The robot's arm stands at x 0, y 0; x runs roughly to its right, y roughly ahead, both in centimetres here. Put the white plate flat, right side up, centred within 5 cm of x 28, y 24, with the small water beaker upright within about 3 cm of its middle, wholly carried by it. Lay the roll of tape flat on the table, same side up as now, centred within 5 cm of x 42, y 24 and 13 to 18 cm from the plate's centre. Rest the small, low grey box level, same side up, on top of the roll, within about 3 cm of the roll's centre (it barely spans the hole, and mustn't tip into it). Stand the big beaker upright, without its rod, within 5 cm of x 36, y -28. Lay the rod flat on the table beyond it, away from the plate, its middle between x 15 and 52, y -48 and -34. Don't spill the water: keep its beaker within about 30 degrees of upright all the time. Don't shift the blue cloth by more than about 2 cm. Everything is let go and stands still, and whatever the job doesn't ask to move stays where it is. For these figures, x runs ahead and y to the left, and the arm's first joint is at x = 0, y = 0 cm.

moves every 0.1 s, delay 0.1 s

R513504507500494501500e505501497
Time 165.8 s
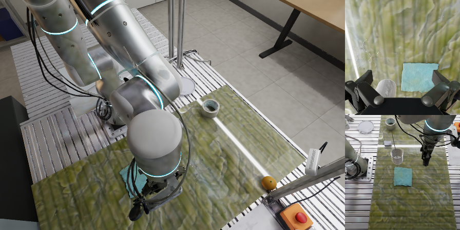C557 R494682289501600501585499552096e432528373

R547515527499477503500e517504489
R592529561498456505500e535508480
R626542609498438504500e552513478
R585531586500458502500e536509487
R578534614502455502500e542512491
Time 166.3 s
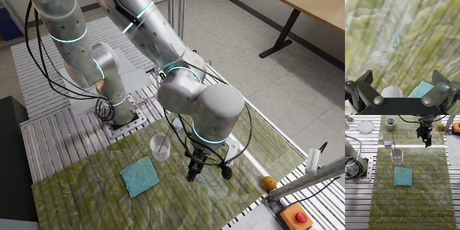C557 R532693319497600496534505594096e447532367

R582540649502441501500e556518494
R563531630504456501500e544514498
R539525635505461500500e540514504
R529522625504460499500e539515506
R518516602504471499500e529511506
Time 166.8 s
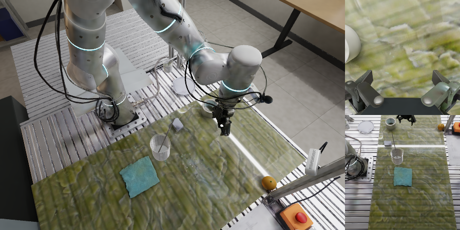C557 R557705370499600496465503594096e463537366

R504508562503485500500e516507504
R501504517501495500500e506503501
R501503512
R501500503
hold
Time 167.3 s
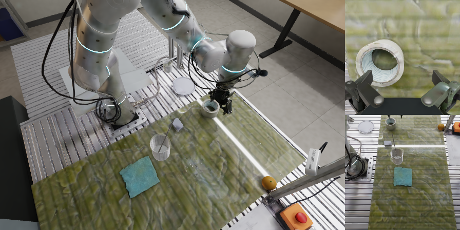C557 R560709393500600500445500584096e471540368

hold
R500506500500500500460
R500512500500500500460
R498516500500500501460
R496517499500500501471
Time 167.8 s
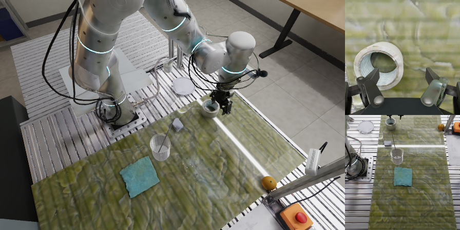C557 R561711393501600500445500584071e473541368

R498515499500500500486
R497513499500500501495
R496512499
R498509500
R499505500500500500460
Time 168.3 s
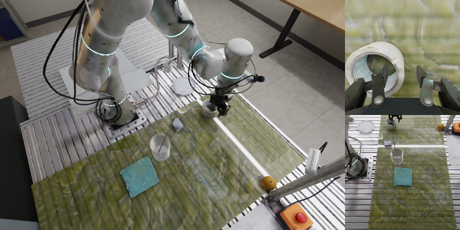C557 R561717393500600500445500584050e477544367

R499503500499500500460
R498502499499500500460
R498501500500500500467
R499501499500500500482
R499500499500500500485
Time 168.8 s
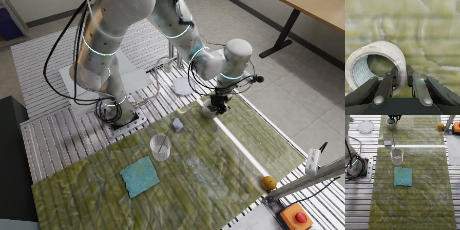C557 R561718393500600500445500584015e477544368

R499485499500500500485
R499470499500500500485
R504474502
R509486504
R503497502
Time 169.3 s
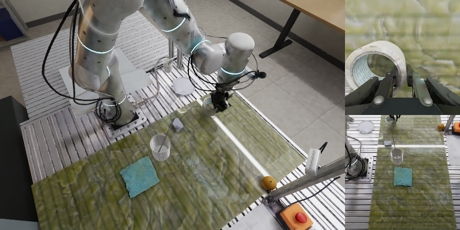C557 R560711393500600500445500584015e472541368

hold
hold
R497501478500509500490e496499496
R483505424500531501490e484496489
R458508363500555501490e470492482
R463506393499539501490e477494487
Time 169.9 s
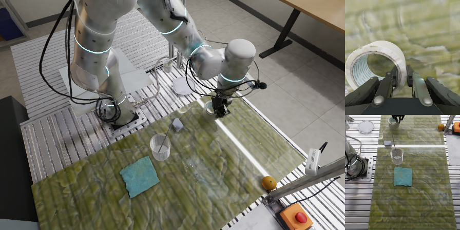C557 R555712369501600502483499599015e467540365

R445505391498542501490e474493488
R435502396500550500490e471492490
R446502416499535501490e478495492
R463501450499520501490e487497496
R488499487500507499490e494498500
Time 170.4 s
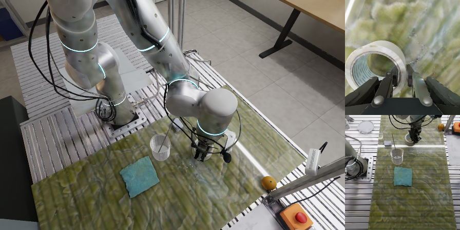C557 R533713328499600500541500591015e457537360

R493499491500504499490
hold
hold
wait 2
R500506501
R500512500
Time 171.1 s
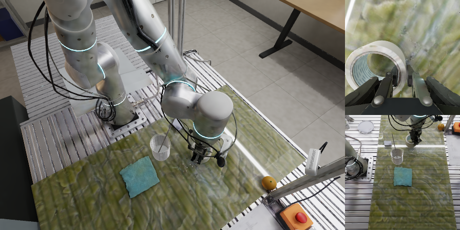C557 R531713326501600500545500589015e456537359

R498513501
R497509500
R499506500
R499504500499500501530
R498503500500500501530
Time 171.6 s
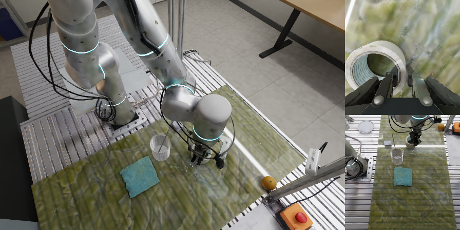C557 R531717326500600500545500589015e459538358

R499502500500500500530
R499501499500500500519
R499492500500500500507
R499483500
R500471500500500500506
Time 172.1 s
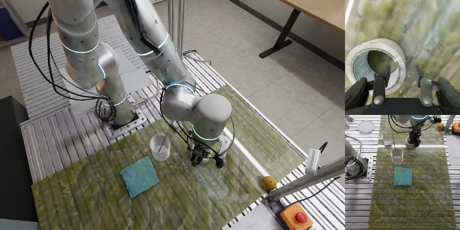C557 R529716326500600500545500589044e458538359

R501464501499500499506
R504474500499500498506
R505489500
hold
hold
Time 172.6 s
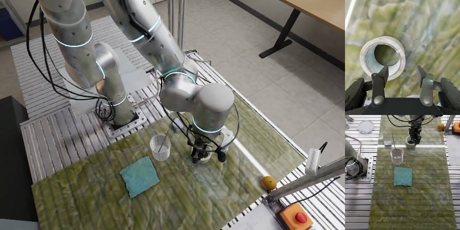C557 R529706327500600500545500589050e449533364

hold
R496498498500503501500e498499501
R485493493501511501500e491496506
R473486488502522501500e482492513
R460479484502532502500e473489519
R450475487504539502500e465488525
R446471495506544502500e460488531
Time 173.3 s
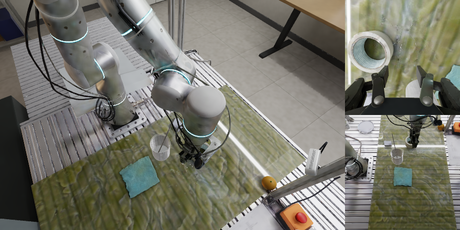C557 R514700324498600506579498561050e440530371

R447469504508548501500e456489537
R455468514510549500500e455492540
R463468522512547499500e455495542
R475469528513544497500e458499543
R486469532514540496500e461502542
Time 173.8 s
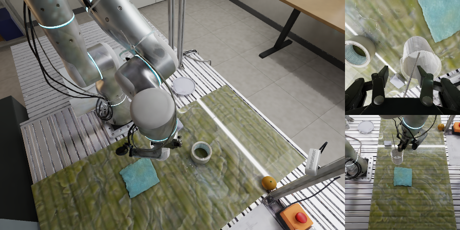C557 R495685334511596525597495477050e421527388

R492471532514534496500e465504538
R498474527513527496500e472505532
R502479520510519496500e480505524
R502487510506512498500e488503515
R500495503502505499500e495502507
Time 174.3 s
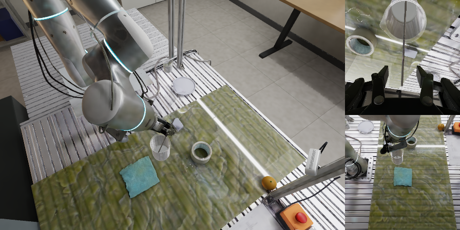C557 R494674347528589536579500439050e409528401

hold
hold
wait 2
R501505503
R503511504
R503515507
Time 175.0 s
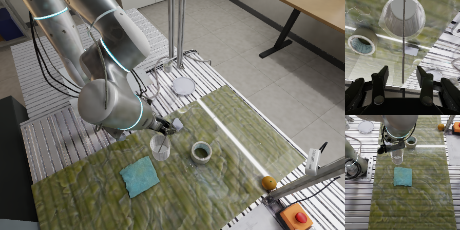C557 R495674347530588536577499436050e408529403

R503515509
R503514508
R503514507
R503514507
R503515508
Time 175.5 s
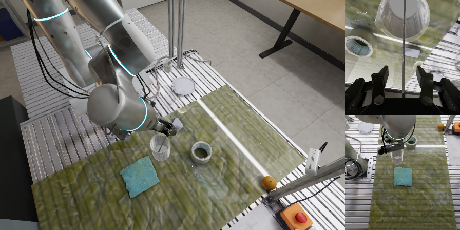C557 R497680350531588536577499436050e410528399

R504515508
R503514508
R501509506500499501460
R500504503500499501460
R500501501500500500460
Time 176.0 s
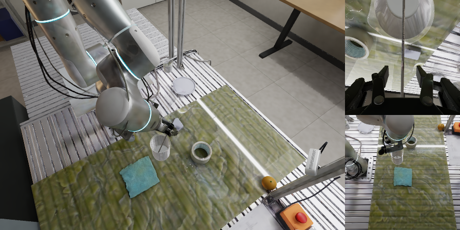C557 R498686352530588536577500437041e413527395

R500501500500500500467
R500501500500500500482
R501500499500500500490
R503486502500500500495
R504472505500500500495
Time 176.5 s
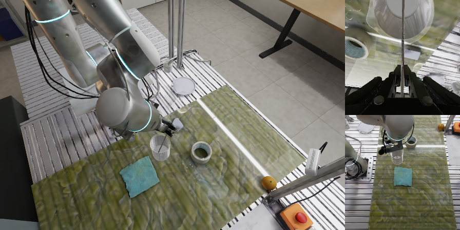C557 R498686353529588537577501436005e412527397

R510454504499499499495
R513444504e476510540
R515438502498500498495e478511540
R515437502497500498495
R504439495497499498495
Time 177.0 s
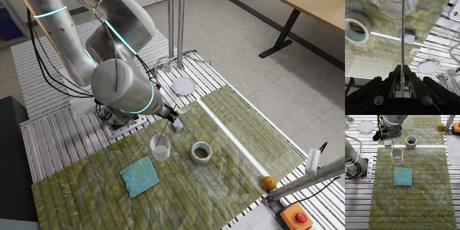C557 R501661359528588538577503436005e402531411

R493441488498499498495
R495462486
R502482490498502498495
R501497498
hold
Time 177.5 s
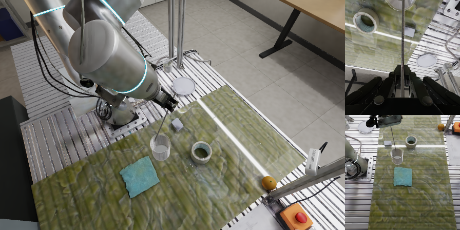C557 R499646356530588536577500437005e398534418

hold
hold
R499501496501502501495e503498497
R498505483502507503495e510494488
R495510463504514506495e520488475
R490516444506522509495e529484462
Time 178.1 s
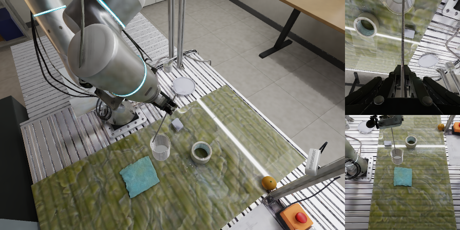C557 R498648352529589536573504431005e400533414

R481525429508528513495e537483450
R470536418508533516495e544485439
R458547410508536519495e548490429
R443557408508538521495e549498421
R427566410508540524495e548507414
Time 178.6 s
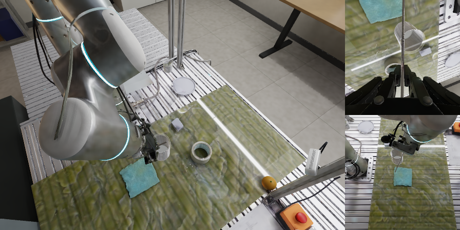C557 R484665314522592532521528406005e419527389

R411571417507540526495e546517413
R398573426505538527495e542526414
R390570438503536528495e537534418
R388565452503532528495e531540424
R391556465502527526495e524543432
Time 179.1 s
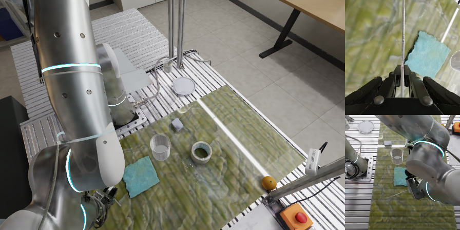C557 R437699278499595532444526421005e439537350

R401546473500522524495e518542443
R416535482500518520495e513537455
R437524489500512515495e509530467
R460513492500507509495e505519480
R484505494499502504495e502508492
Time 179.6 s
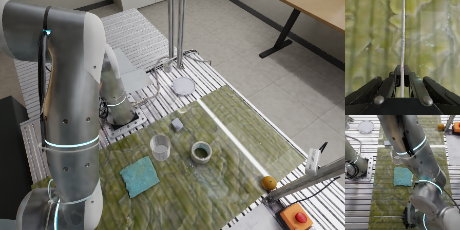C557 R397717269478591536417502444005e446553327

R496501495
R500499498
hold
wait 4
R500505500
R500510500
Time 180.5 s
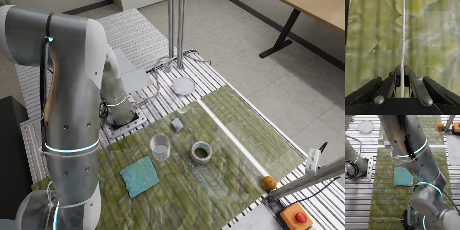C557 R395718267476590535416499445005e447556325

R500513501
R500512501
R499507500
R500505499
R500504498
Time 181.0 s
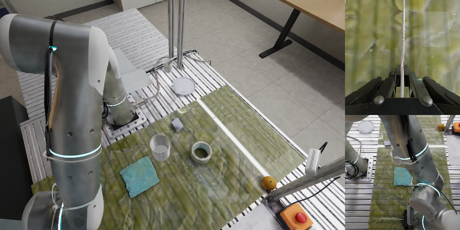C557 R394722267476590536416500445005e448558323

R501504499500501499531
R500503499500501499531
R500501498500500500531
R500500499500500500519e505502499
R501485499500500500515
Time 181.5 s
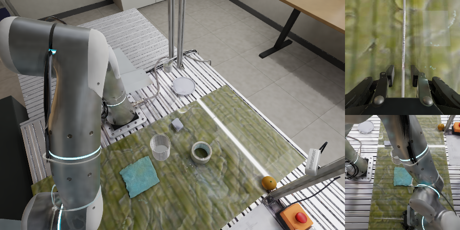C557 R395723267477590536416500446033e447558322

R499470499500500500509
R499476496499500500509
R500490497
hold
hold
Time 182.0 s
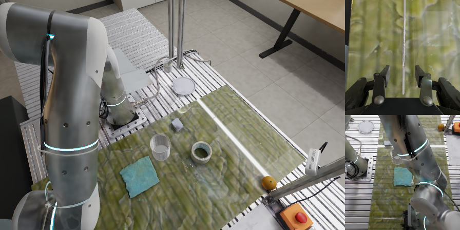C557 R394716267477590536416500446045e448554326

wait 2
R507498501500497499500e502497503
R528493501500489496500e506489514
R558486503500479492500e511479529
R588479509501469488500e512469544
R609474521501460486500e509463557
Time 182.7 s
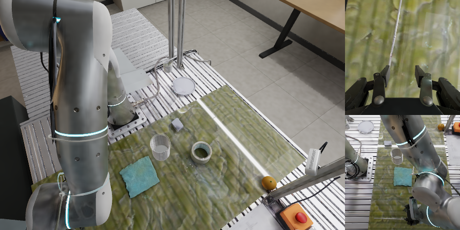C557 R409712268476592532430506429045e450549334

R619471536501453485500e501461567
R621471556502448485500e489462572
R614472573503445485500e476466571
R601474585504444486500e463472566
R584477590503445488500e454479557
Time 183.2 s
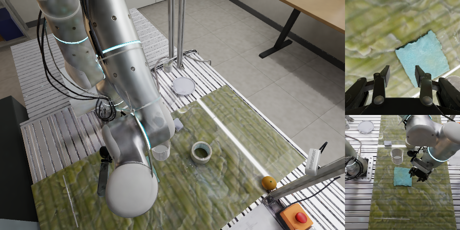C557 R466697289481597515514517403045e446532364

R566482589502448489500e448485547
R548487584502453490500e447491535
R532490572501460493500e453496524
R521493555500470495500e462499515
R511497534500482497500e474500505
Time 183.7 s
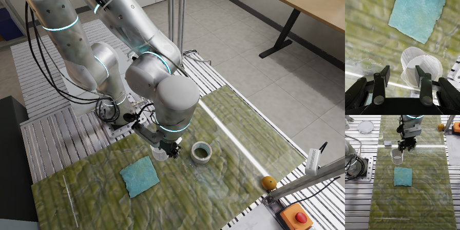C557 R496688329490599504586510451045e425527383

R499501514501494499500e487500501
R496502503
hold
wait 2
R500506500
R500512500
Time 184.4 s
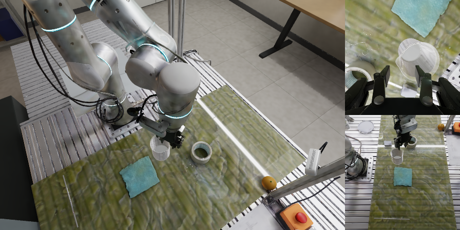C557 R496689332492600504589509455045e421527384

R498516501
R497517501
R497515501
R497515501
R498516501
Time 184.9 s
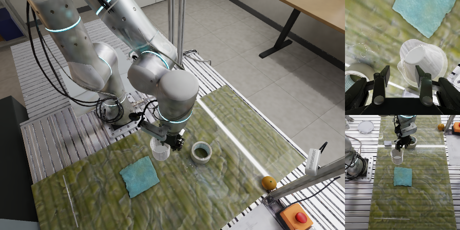C557 R496695332492600504589509455045e427526382

R497517501
R497517501
R497515501
R497509501500500500460
R498504501500500500460
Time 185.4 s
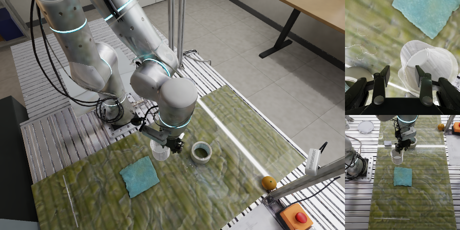C557 R496702332492600504589509455044e435527381

R499502501500501500460
R500501500500500500472
R499501500500500500487
R499501500500500500487
R498487500500500500487
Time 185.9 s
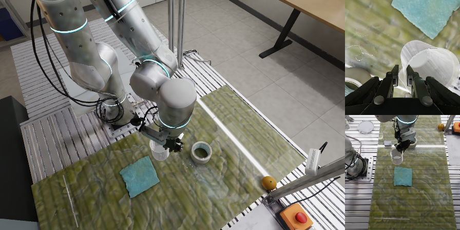C557 R496703332492600504589509455013e434527381

R497474499
R489464488
R480461478499501499489
R485475483499502498491
R498489492500501498491e492500508
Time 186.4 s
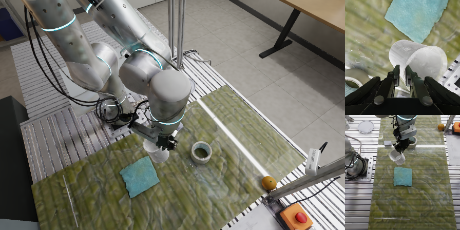C557 R488691329490599504589511455009e420527384

R501498498500500500491e504500505
R503499499
R504498499
R502499498
R501499499
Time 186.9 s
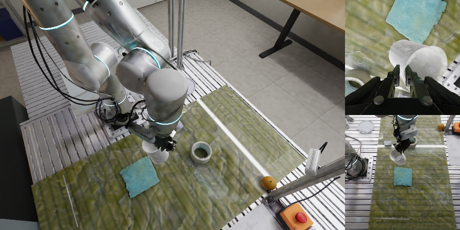C557 R488689328491599504589510455009e418527386

hold
hold
hold
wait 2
R497500493500502500491e505500498
R487500472501506502491e518499492
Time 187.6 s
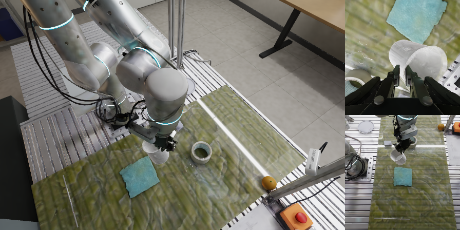C557 R488689327491600504589510455009e420527385

R472501445503512505491e536500481
R454503420505519507491e548503466
R433506405505523508491e550509451
R413509403505525508491e541516439
R399512414506524507491e528522432
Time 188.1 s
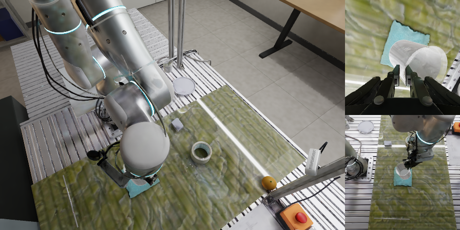C557 R465692297482597516573524436009e435529372

R397514430506521506491e514525433
R410513450505517504491e503524444
R441509470503511503491e499517464
R476503485501505501491e499508484
R497500494
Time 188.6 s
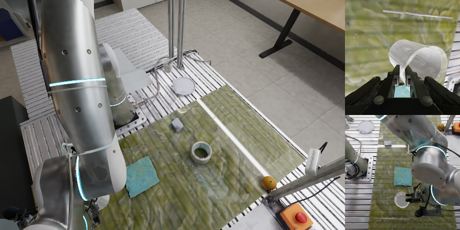C557 R425697273481593530551536422009e441538347

R502499498
hold
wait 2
R500506500
R500512500
R500512501
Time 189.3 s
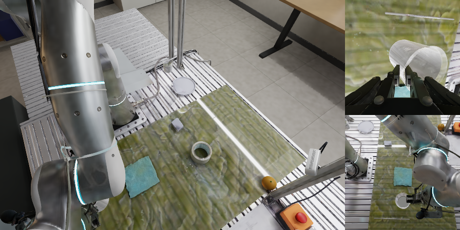C557 R425698272481594529551535422009e441539346

R499509503
R499506502
R499504501500500500525
R499503501500500500525
R499502501500500500525
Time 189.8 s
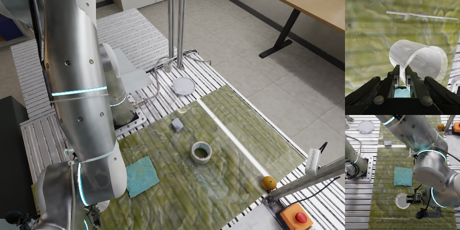C557 R425701272481594529551535422014e442540344

R499502502500500500514
R502492499
R504482496
R509470494499500500540
R513464494498500500540
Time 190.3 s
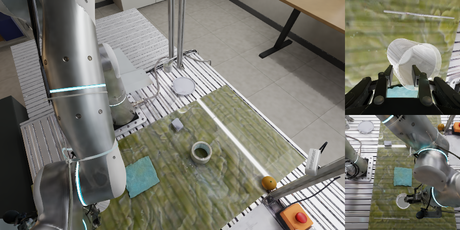C557 R426698273481593531551536422034e441539346

R509476495499499500540
R504490495499499500528
R501499499500500500515
hold
hold
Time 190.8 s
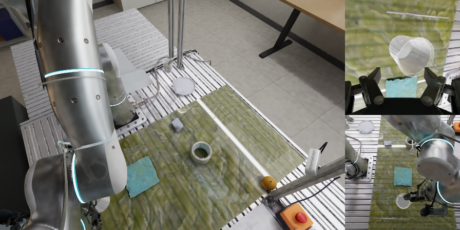C557 R428690271481594530551535422075e440536350

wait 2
R512504503500497499500e502499503
R546514513499487497500e506497508
R590527533499474493500e511494517
R627537567501461490500e514492525
R584526557502473494500e509495517
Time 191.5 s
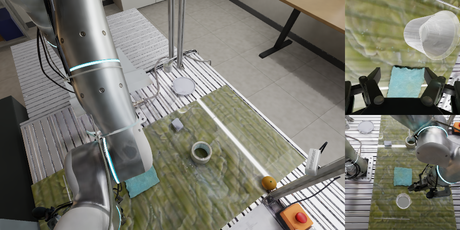C557 R452696276481596522570528435075e443535354

R583526580503469493500e507494520
R597530606501458489500e507492527
R574522594502467493500e506494522
R554522615504465495500e503494522
R547521627502459491500e500493525
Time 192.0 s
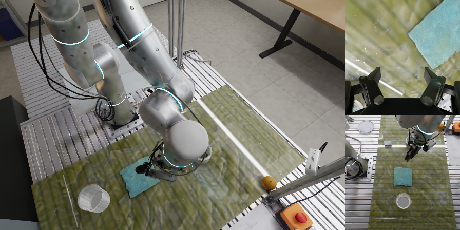C557 R496708316486598514598516485075e447532365

R532515606502467494500e500495520
R505513602503469496500e497495518
R500511598502468494500e496495518
R494509604502465494500e495495518
R483508565502477498500e496497511
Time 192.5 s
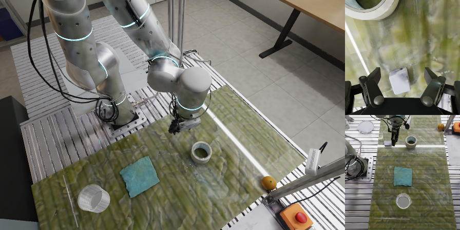C557 R511713367494599510590501543075e446530373

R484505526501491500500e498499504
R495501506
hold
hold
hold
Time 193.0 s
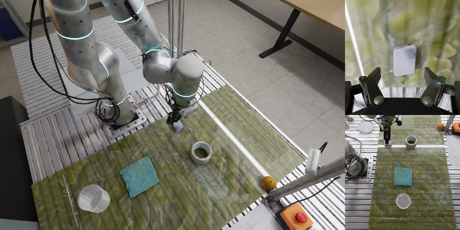C557 R507715378494599510584500555075e447530375

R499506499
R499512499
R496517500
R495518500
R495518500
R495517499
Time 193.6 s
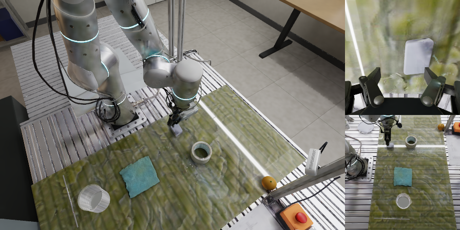C557 R508720378495599510584499555075e452532373

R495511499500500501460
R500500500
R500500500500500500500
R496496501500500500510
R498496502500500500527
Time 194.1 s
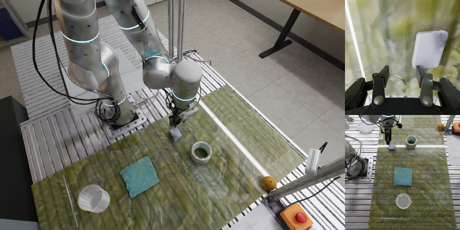C557 R509720377496599510584498555042e453532373

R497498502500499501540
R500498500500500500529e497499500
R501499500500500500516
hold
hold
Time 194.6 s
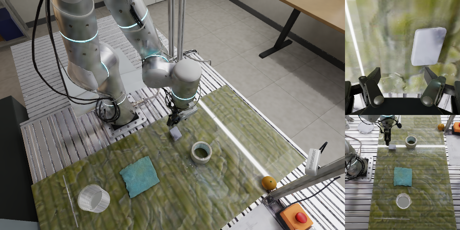C557 R508719378495599510583499555075e451531374

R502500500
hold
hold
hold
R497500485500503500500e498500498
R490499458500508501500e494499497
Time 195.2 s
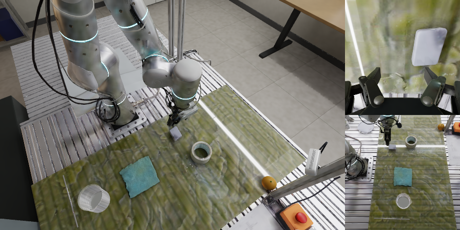C557 R508719377495599510583499555075e451531373

R486498450500511502500e493499497
R494497469500508501500e495499499
R501498490
R502499498
hold
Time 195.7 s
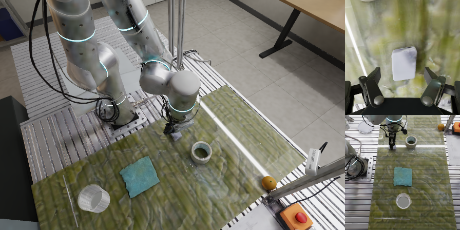C557 R505719364494599511588500547075e450531372

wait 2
R500505500
R500511500
R498515501
R495515501
R495510501500500501460
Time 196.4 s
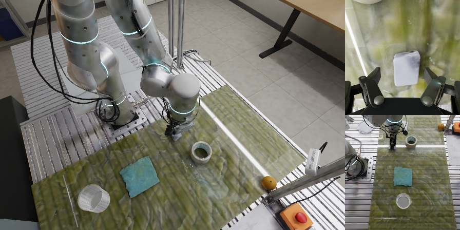C557 R506722364495599511588499547075e454533371

R496505501500500501460
R497502501500499501460
R498501501500499500460
R498489500500500500460
R499477500500500500460
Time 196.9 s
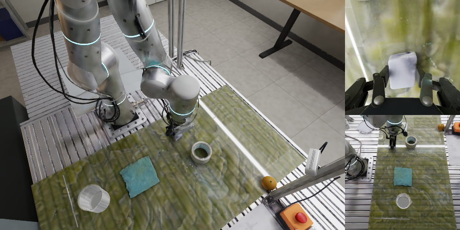C557 R504723364494599511588500547047e455533371

R514465490500500499460
R528460481
R540460473499501497490
R543462471499500497490
R529477480
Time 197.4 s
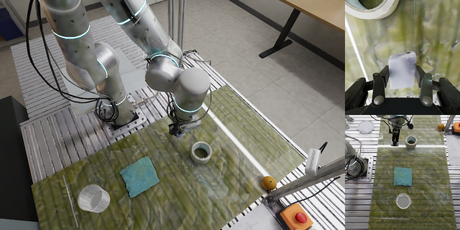C557 R511707357492599511588502548047e442529375

R517489490
R503498498
hold
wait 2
R508500496e506501497
R529499485500498500490e520506488
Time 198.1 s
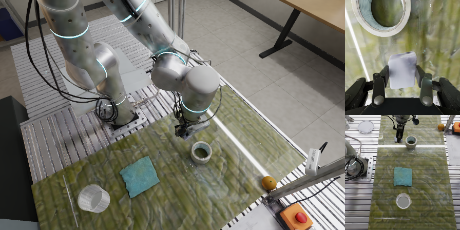C557 R516704354494599511588500547047e444530373

R553499471500495499490e537512478
R568499460500495499490e546518473
R564501457500496499490e544520474
R547501466500498498490e532516482
R524500483e515508492
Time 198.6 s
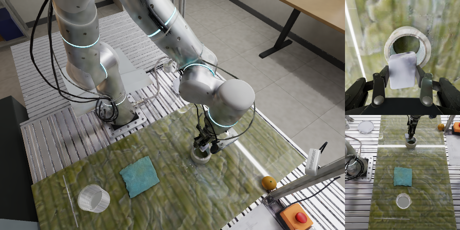C557 R537705339493599511584500554047e457535366

R508500496
R502500501
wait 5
R500506501
R500512501
R499512500
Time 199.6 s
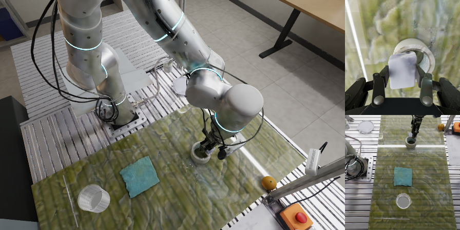C557 R542706337494599510584499554047e461537364

R496509500
R498506499
R498504499499499501521
R498503499499500501521
R499502500500500500521
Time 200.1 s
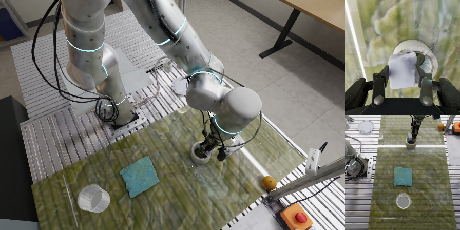C557 R542709337493599510584500555052e463538363

R498501499500500500515
R498486500
R498472500
R501460516500500499460
R503456532500500498460
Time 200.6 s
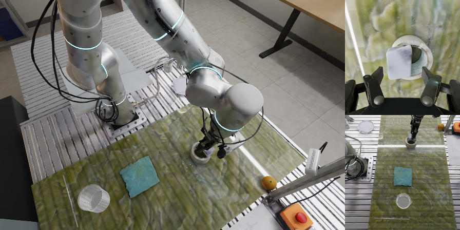C557 R540703338492599511584501554067e460536365

R503472526499499498460
R501490511499498499471
R496501501500499501487
R498501500500500501495
hold
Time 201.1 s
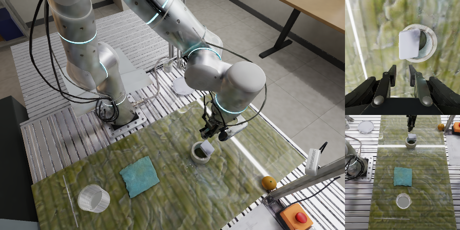C557 R541694346493599510584500555022e452532370

hold
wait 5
R498502502501502500500e501500500
R495507509503506503500e506502500
R490515520505512506500e514504500
R487521531507518509500e522506501
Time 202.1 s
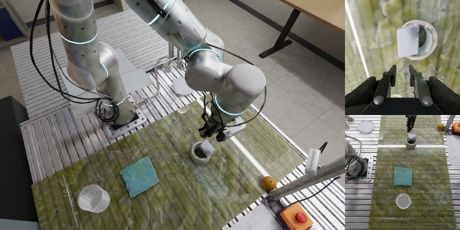C557 R539697350490598514589502546022e456533371

R483525539508522513500e528508504
R481526545508526516500e534511507
R482526552507528518500e537513511
R482524557506529520500e539514516
R483522562506530522500e541517521
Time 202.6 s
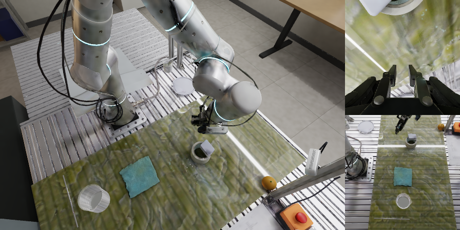C557 R530708373476591534597523505022e469538374

R486519563504530523500e541518526
R491516561503529524500e539519530
R495512561502527523500e536520534
R500511556500525522500e531520536
R503508553499522520500e526519537
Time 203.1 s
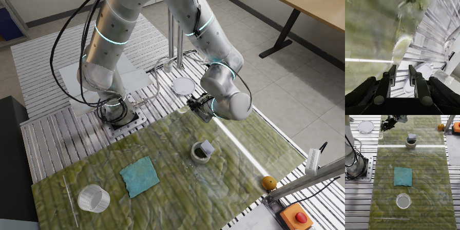C557 R524715408466575557568562460022e487546388

R506507548499519518500e522518536
R507505541499516515500e517516533
R508504531499513511500e513514527
R507503522499509508500e508510520
R504502512500505505500e506507512
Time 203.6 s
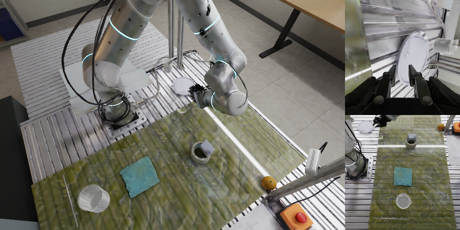C557 R526717431465565567533576444022e495554403

R503501504e503504505
R502501500
hold
hold
hold
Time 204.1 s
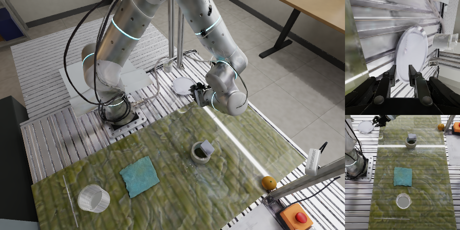C557 R526718433465564568529577443022e497556406

R500501501
R500502500
R500503500
R500503500
R501503500
R501504500
R501504500
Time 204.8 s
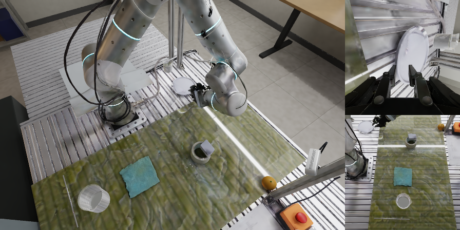C557 R526719433465564568529577443022e498556406

R500504500
R501503500
R501503500
R501503500
R500504500
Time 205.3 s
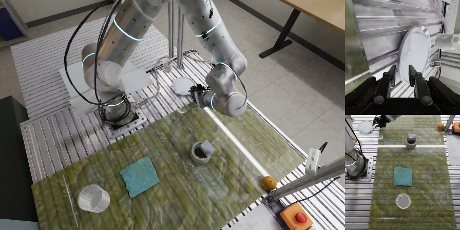C557 R526720433465564568529577443022e499557406

R500504500
R500503500
R501502499
R501503499
R501502500
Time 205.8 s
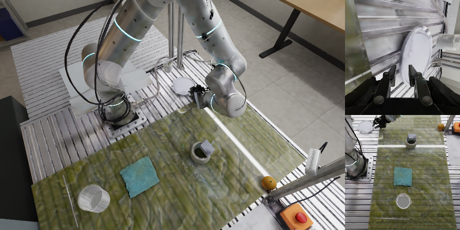C557 R526721433465564568529577443022e499558406

R501502500
R501503500
R501503500
R500503500
R501503500
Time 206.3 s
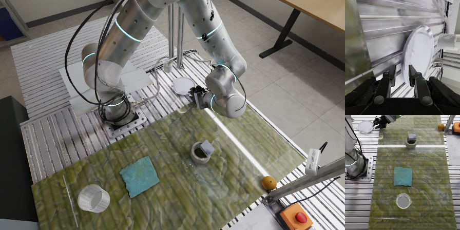C557 R526723433465564568529577443022e500559406

R501502500
R501502500
R501503500
R500500500
hold
R500499500
hold
R499498501
R498497501
R495498506
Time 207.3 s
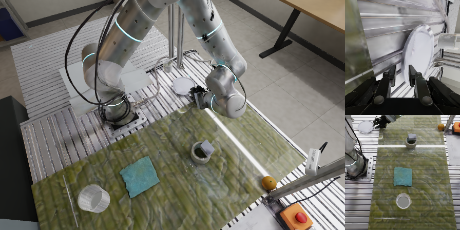C557 R527722433465564568529577443022e500559407

R493499510
R492500512
R493500510
R495500505500500501478
R497500503500500500478
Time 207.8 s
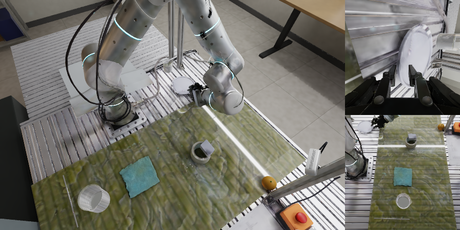C557 R525722437465564568529577443021e499558408

R498500501500500500479
R498500501500500500491
R498489501500500500491
R498479501500500500491
R500466501
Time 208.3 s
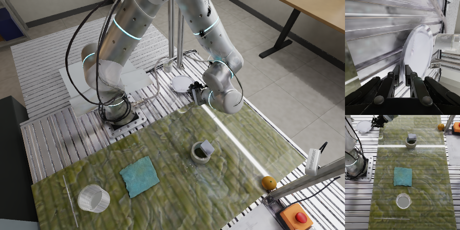C557 R524720437465564568529577443009e497556408

R500459500
R501472500
R500489500
R497500499
R497500499
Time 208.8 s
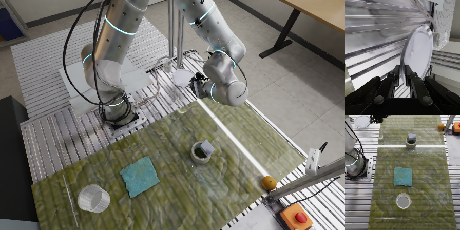C557 R525708437465564568529577443009e489548406

hold
hold
hold
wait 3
R502500494500501500491e502501496
R506501477500506500491e503501487
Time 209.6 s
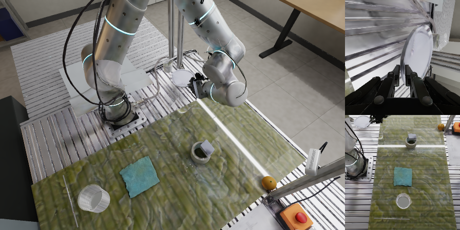C557 R524708437465564568529577443009e489548403

R511502453500512500491e505501473
R513502429500518500491e505501460
R509502411500522500491e502500451
R501503400499525500491e497500445
R491503396499527501491e492500441
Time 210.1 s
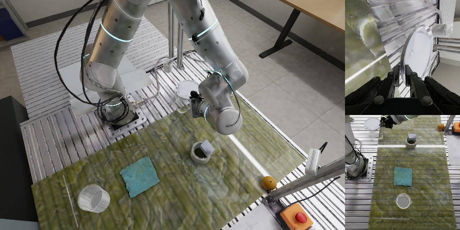C557 R529709403487564576512577437009e489548386

R481503399500528501491e487500441
R473502406500527500491e482500444
R467502418500524500491e479500451
R466501434500520500491e480500460
R471501452501516500491e483500470
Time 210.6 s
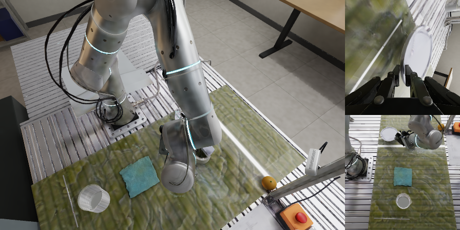C557 R517710359519565574485576437009e483548363

R481500472501510500491e489500481
R492501489500504500491e495500492
hold
hold
hold
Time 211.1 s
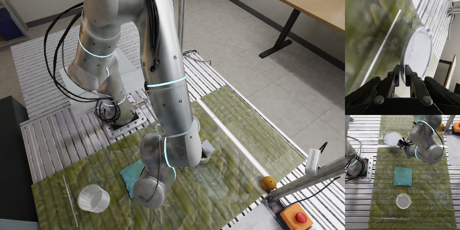C557 R512710352525564573479577439009e479548356

hold
R501506500
R501512500
R500516500
R500516498
R501516498
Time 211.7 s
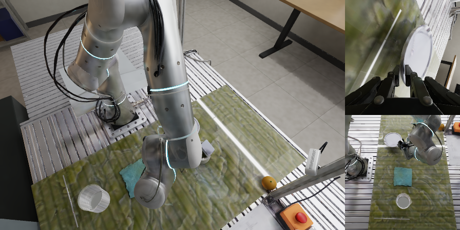C557 R512714352525564573480577439009e481551355

R501516498
R501516499
R501510499
R501505499
R502503498
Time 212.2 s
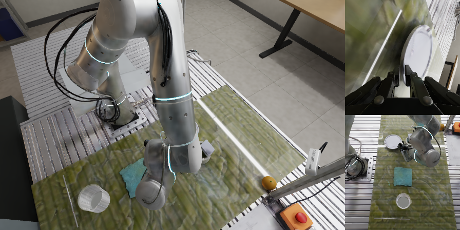C557 R511720352525564573479577439009e485555352

R502503498500500500517
R502503498500500500517
R502502498500500500517
R502501499500500500508
R498492489
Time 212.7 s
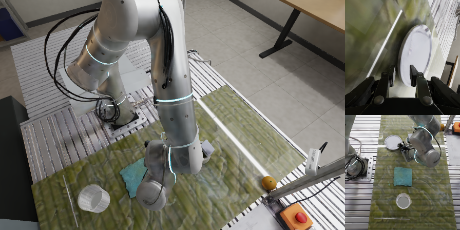C557 R512721352524564573479577439026e485555352

R495483480
R496470489499501500540
R498460505499501499540
R498456528500500499540
R495460537500500499540
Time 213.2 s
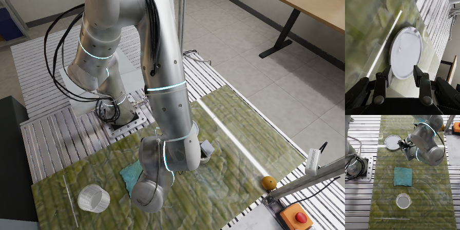C557 R510709351524565572479576439046e477548356

R493463542500500499540
R492465544501501500531
R492466546501500500518
R492467546501500499505
R495479530
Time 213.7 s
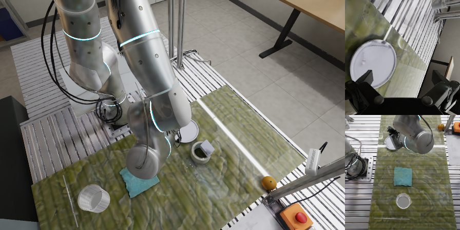C557 R507690371525565572478576439096e455532371

R496492514
R498501502
R500501500
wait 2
R500501502499499501500e500500501
R499505506498496502500e501500503
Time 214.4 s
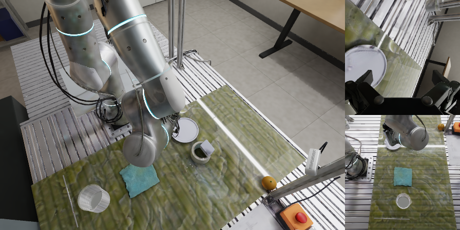C557 R506688375524565572479576439096e447529375

R499509513496492502500e503500505
R498514519494489503500e506500509
R498517526493485504500e507500512
R497519529491482504500e508500514
R498521533489478503500e508500518
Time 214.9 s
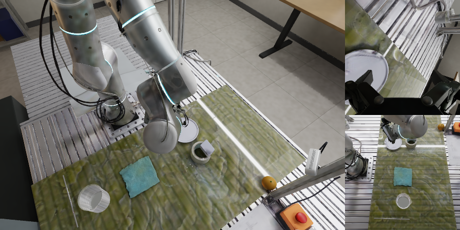C557 R505695381509573568486569429096e449529379

R499521538488476502500e506499520
R501520540486474500500e505499522
R503519543486472498500e503499524
R505516548486470496500e501499525
R506513552487469493500e499499525
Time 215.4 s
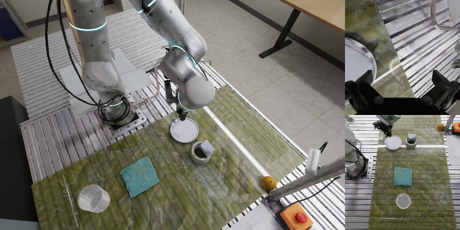C557 R508705398485588546520548415096e452529389

R506510561489468491500e496499525
R505507567490469490500e494500524
R502504575492468488500e492500523
R495500582495468487500e490499521
R486498584497469488500e488499519
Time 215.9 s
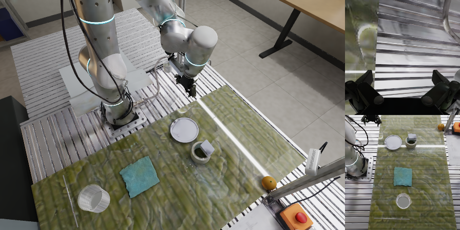C557 R514708429487597520569524432096e449529401

R478495585499471488500e487500517
R472493583501472489500e487500515
R464493577502474490500e487500512
R462492569503478492500e489500509
R459493559503480494500e490500507
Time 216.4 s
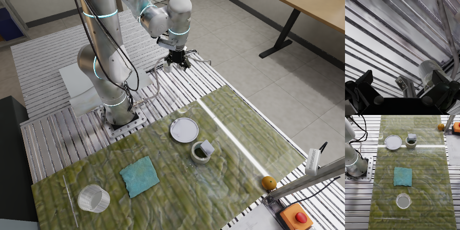C557 R504704470499598518595506471096e444529408

R464493547503484495500e491500505
R471495534503488496500e493500504
R481497518502493498500e496500502
R491500505e498500500
R498500501
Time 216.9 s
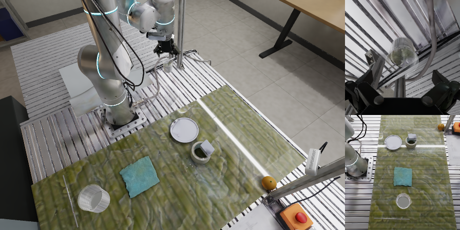C557 R491701488502597523600500491096e440529411

hold
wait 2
R501506499
R501512499
R501513500
R501513502
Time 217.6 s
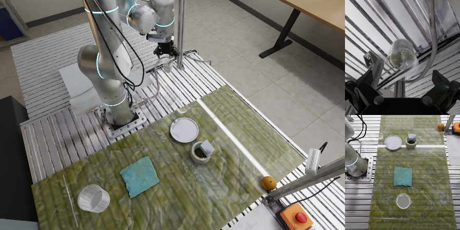C557 R491705487502597522600500491096e441530415

R501513503
R501513501
R501513501
R501514502
R500513502
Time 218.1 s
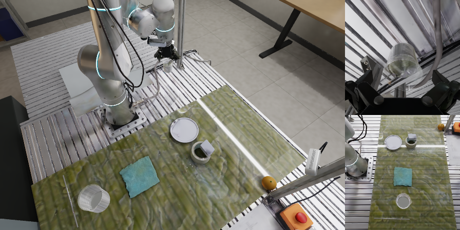C557 R491712487502597523600500491096e443532422

R500507502500500500460
R500502502500500500460
R501499503500500500460
R501498502500500500460
R502486501500500500460
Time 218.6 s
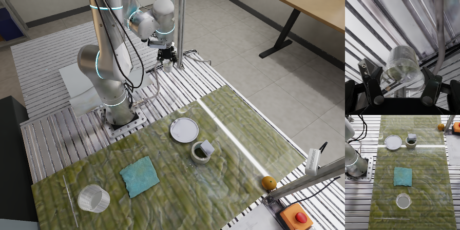C557 R491713488502598522600500491068e444532423

R503474501500500500460
R519464495501500500460
R533463486
R528474491
R514487501502502499490
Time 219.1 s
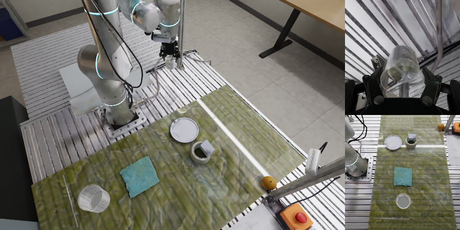C557 R497702484501598521600501492068e442529411

R502497502
hold
hold
R505499496e501500499
R519500480500502499490e502500495
R536502457499505499490e505499491
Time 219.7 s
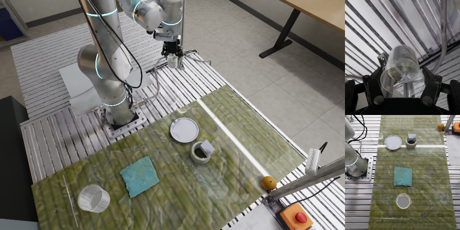C557 R502700482502598522600500492068e442528407

R549504431498508500490e507499486
R552505409498511500490e507499481
R550504393499513500490e505498477
R538506380499514501490e503498475
R526506373499515501490e500498475
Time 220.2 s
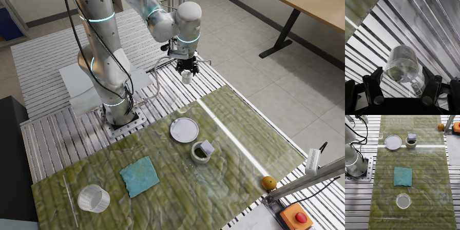C557 R525702438506598519598498479068e444528399

R510506374500514501490e497498475
R494506381501514501490e494498476
R483506393502514501490e492499478
R475505410502513501490e491499482
R474504429502511500490e491499486
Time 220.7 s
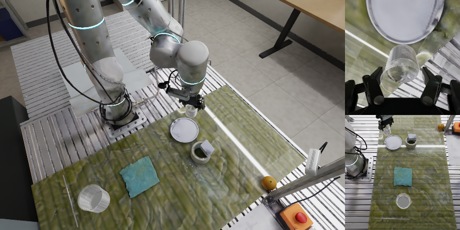C557 R523704384509598519592499461068e442527389

R477503450502508500490e492499490
R483502469501506500490e495499494
R493501487e497500497
R498500497
hold
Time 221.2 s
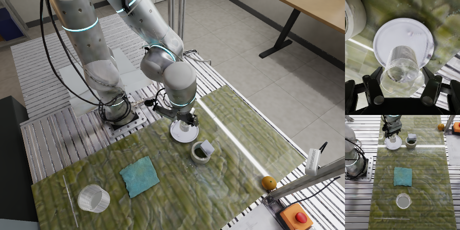C557 R517705370510597520589500455069e440527385

hold
hold
R500506500
R500512500
R499512499
R501507499
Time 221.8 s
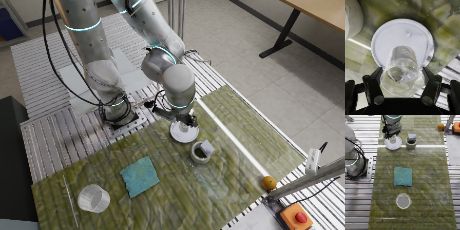C557 R516708370510597520589500454069e444527387

R503504500
R503502500500499500527
R502501500500499500527
R502500500500500500527
R501500500500500500522
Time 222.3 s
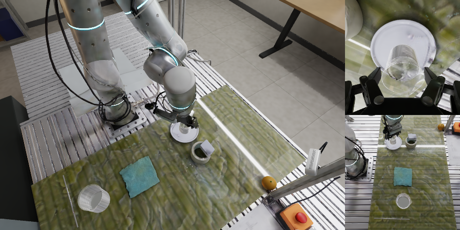C557 R517709370510597520589500455087e444528387

R501487500500500500509
R500473500
R506458505
R510451508
R521448511
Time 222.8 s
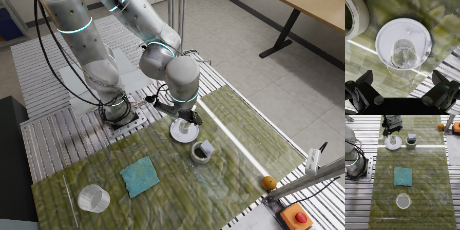C557 R517698370508598519589501454096e431526382

R529448512e463503497
R523466508e483502503
R515484503
R503497502
hold
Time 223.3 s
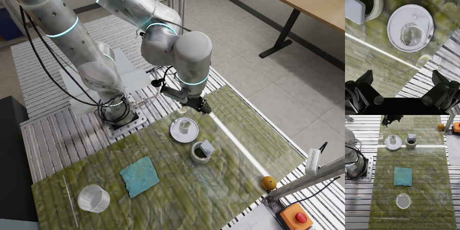C557 R525683374510597520589500455096e417527379

hold
hold
hold
hold
hold
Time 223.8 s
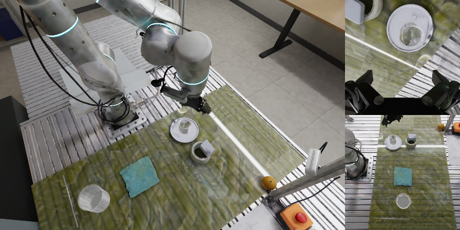C557 R525683374510597520589500455096e417527379

hold
hold
hold
hold
hold
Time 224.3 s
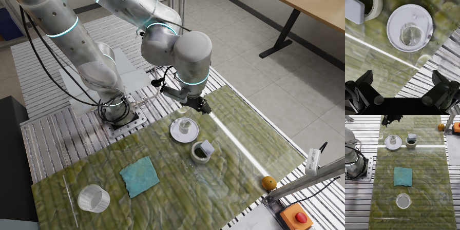C557 R525683374510597520589500455096e417527379

hold
hold
hold
hold
hold
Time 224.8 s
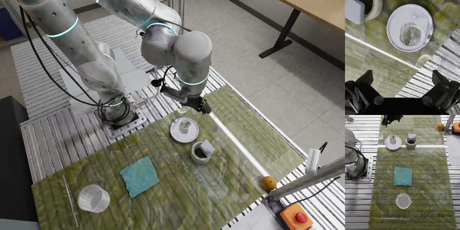C557 R525683374510597520589500455096e417527379

done
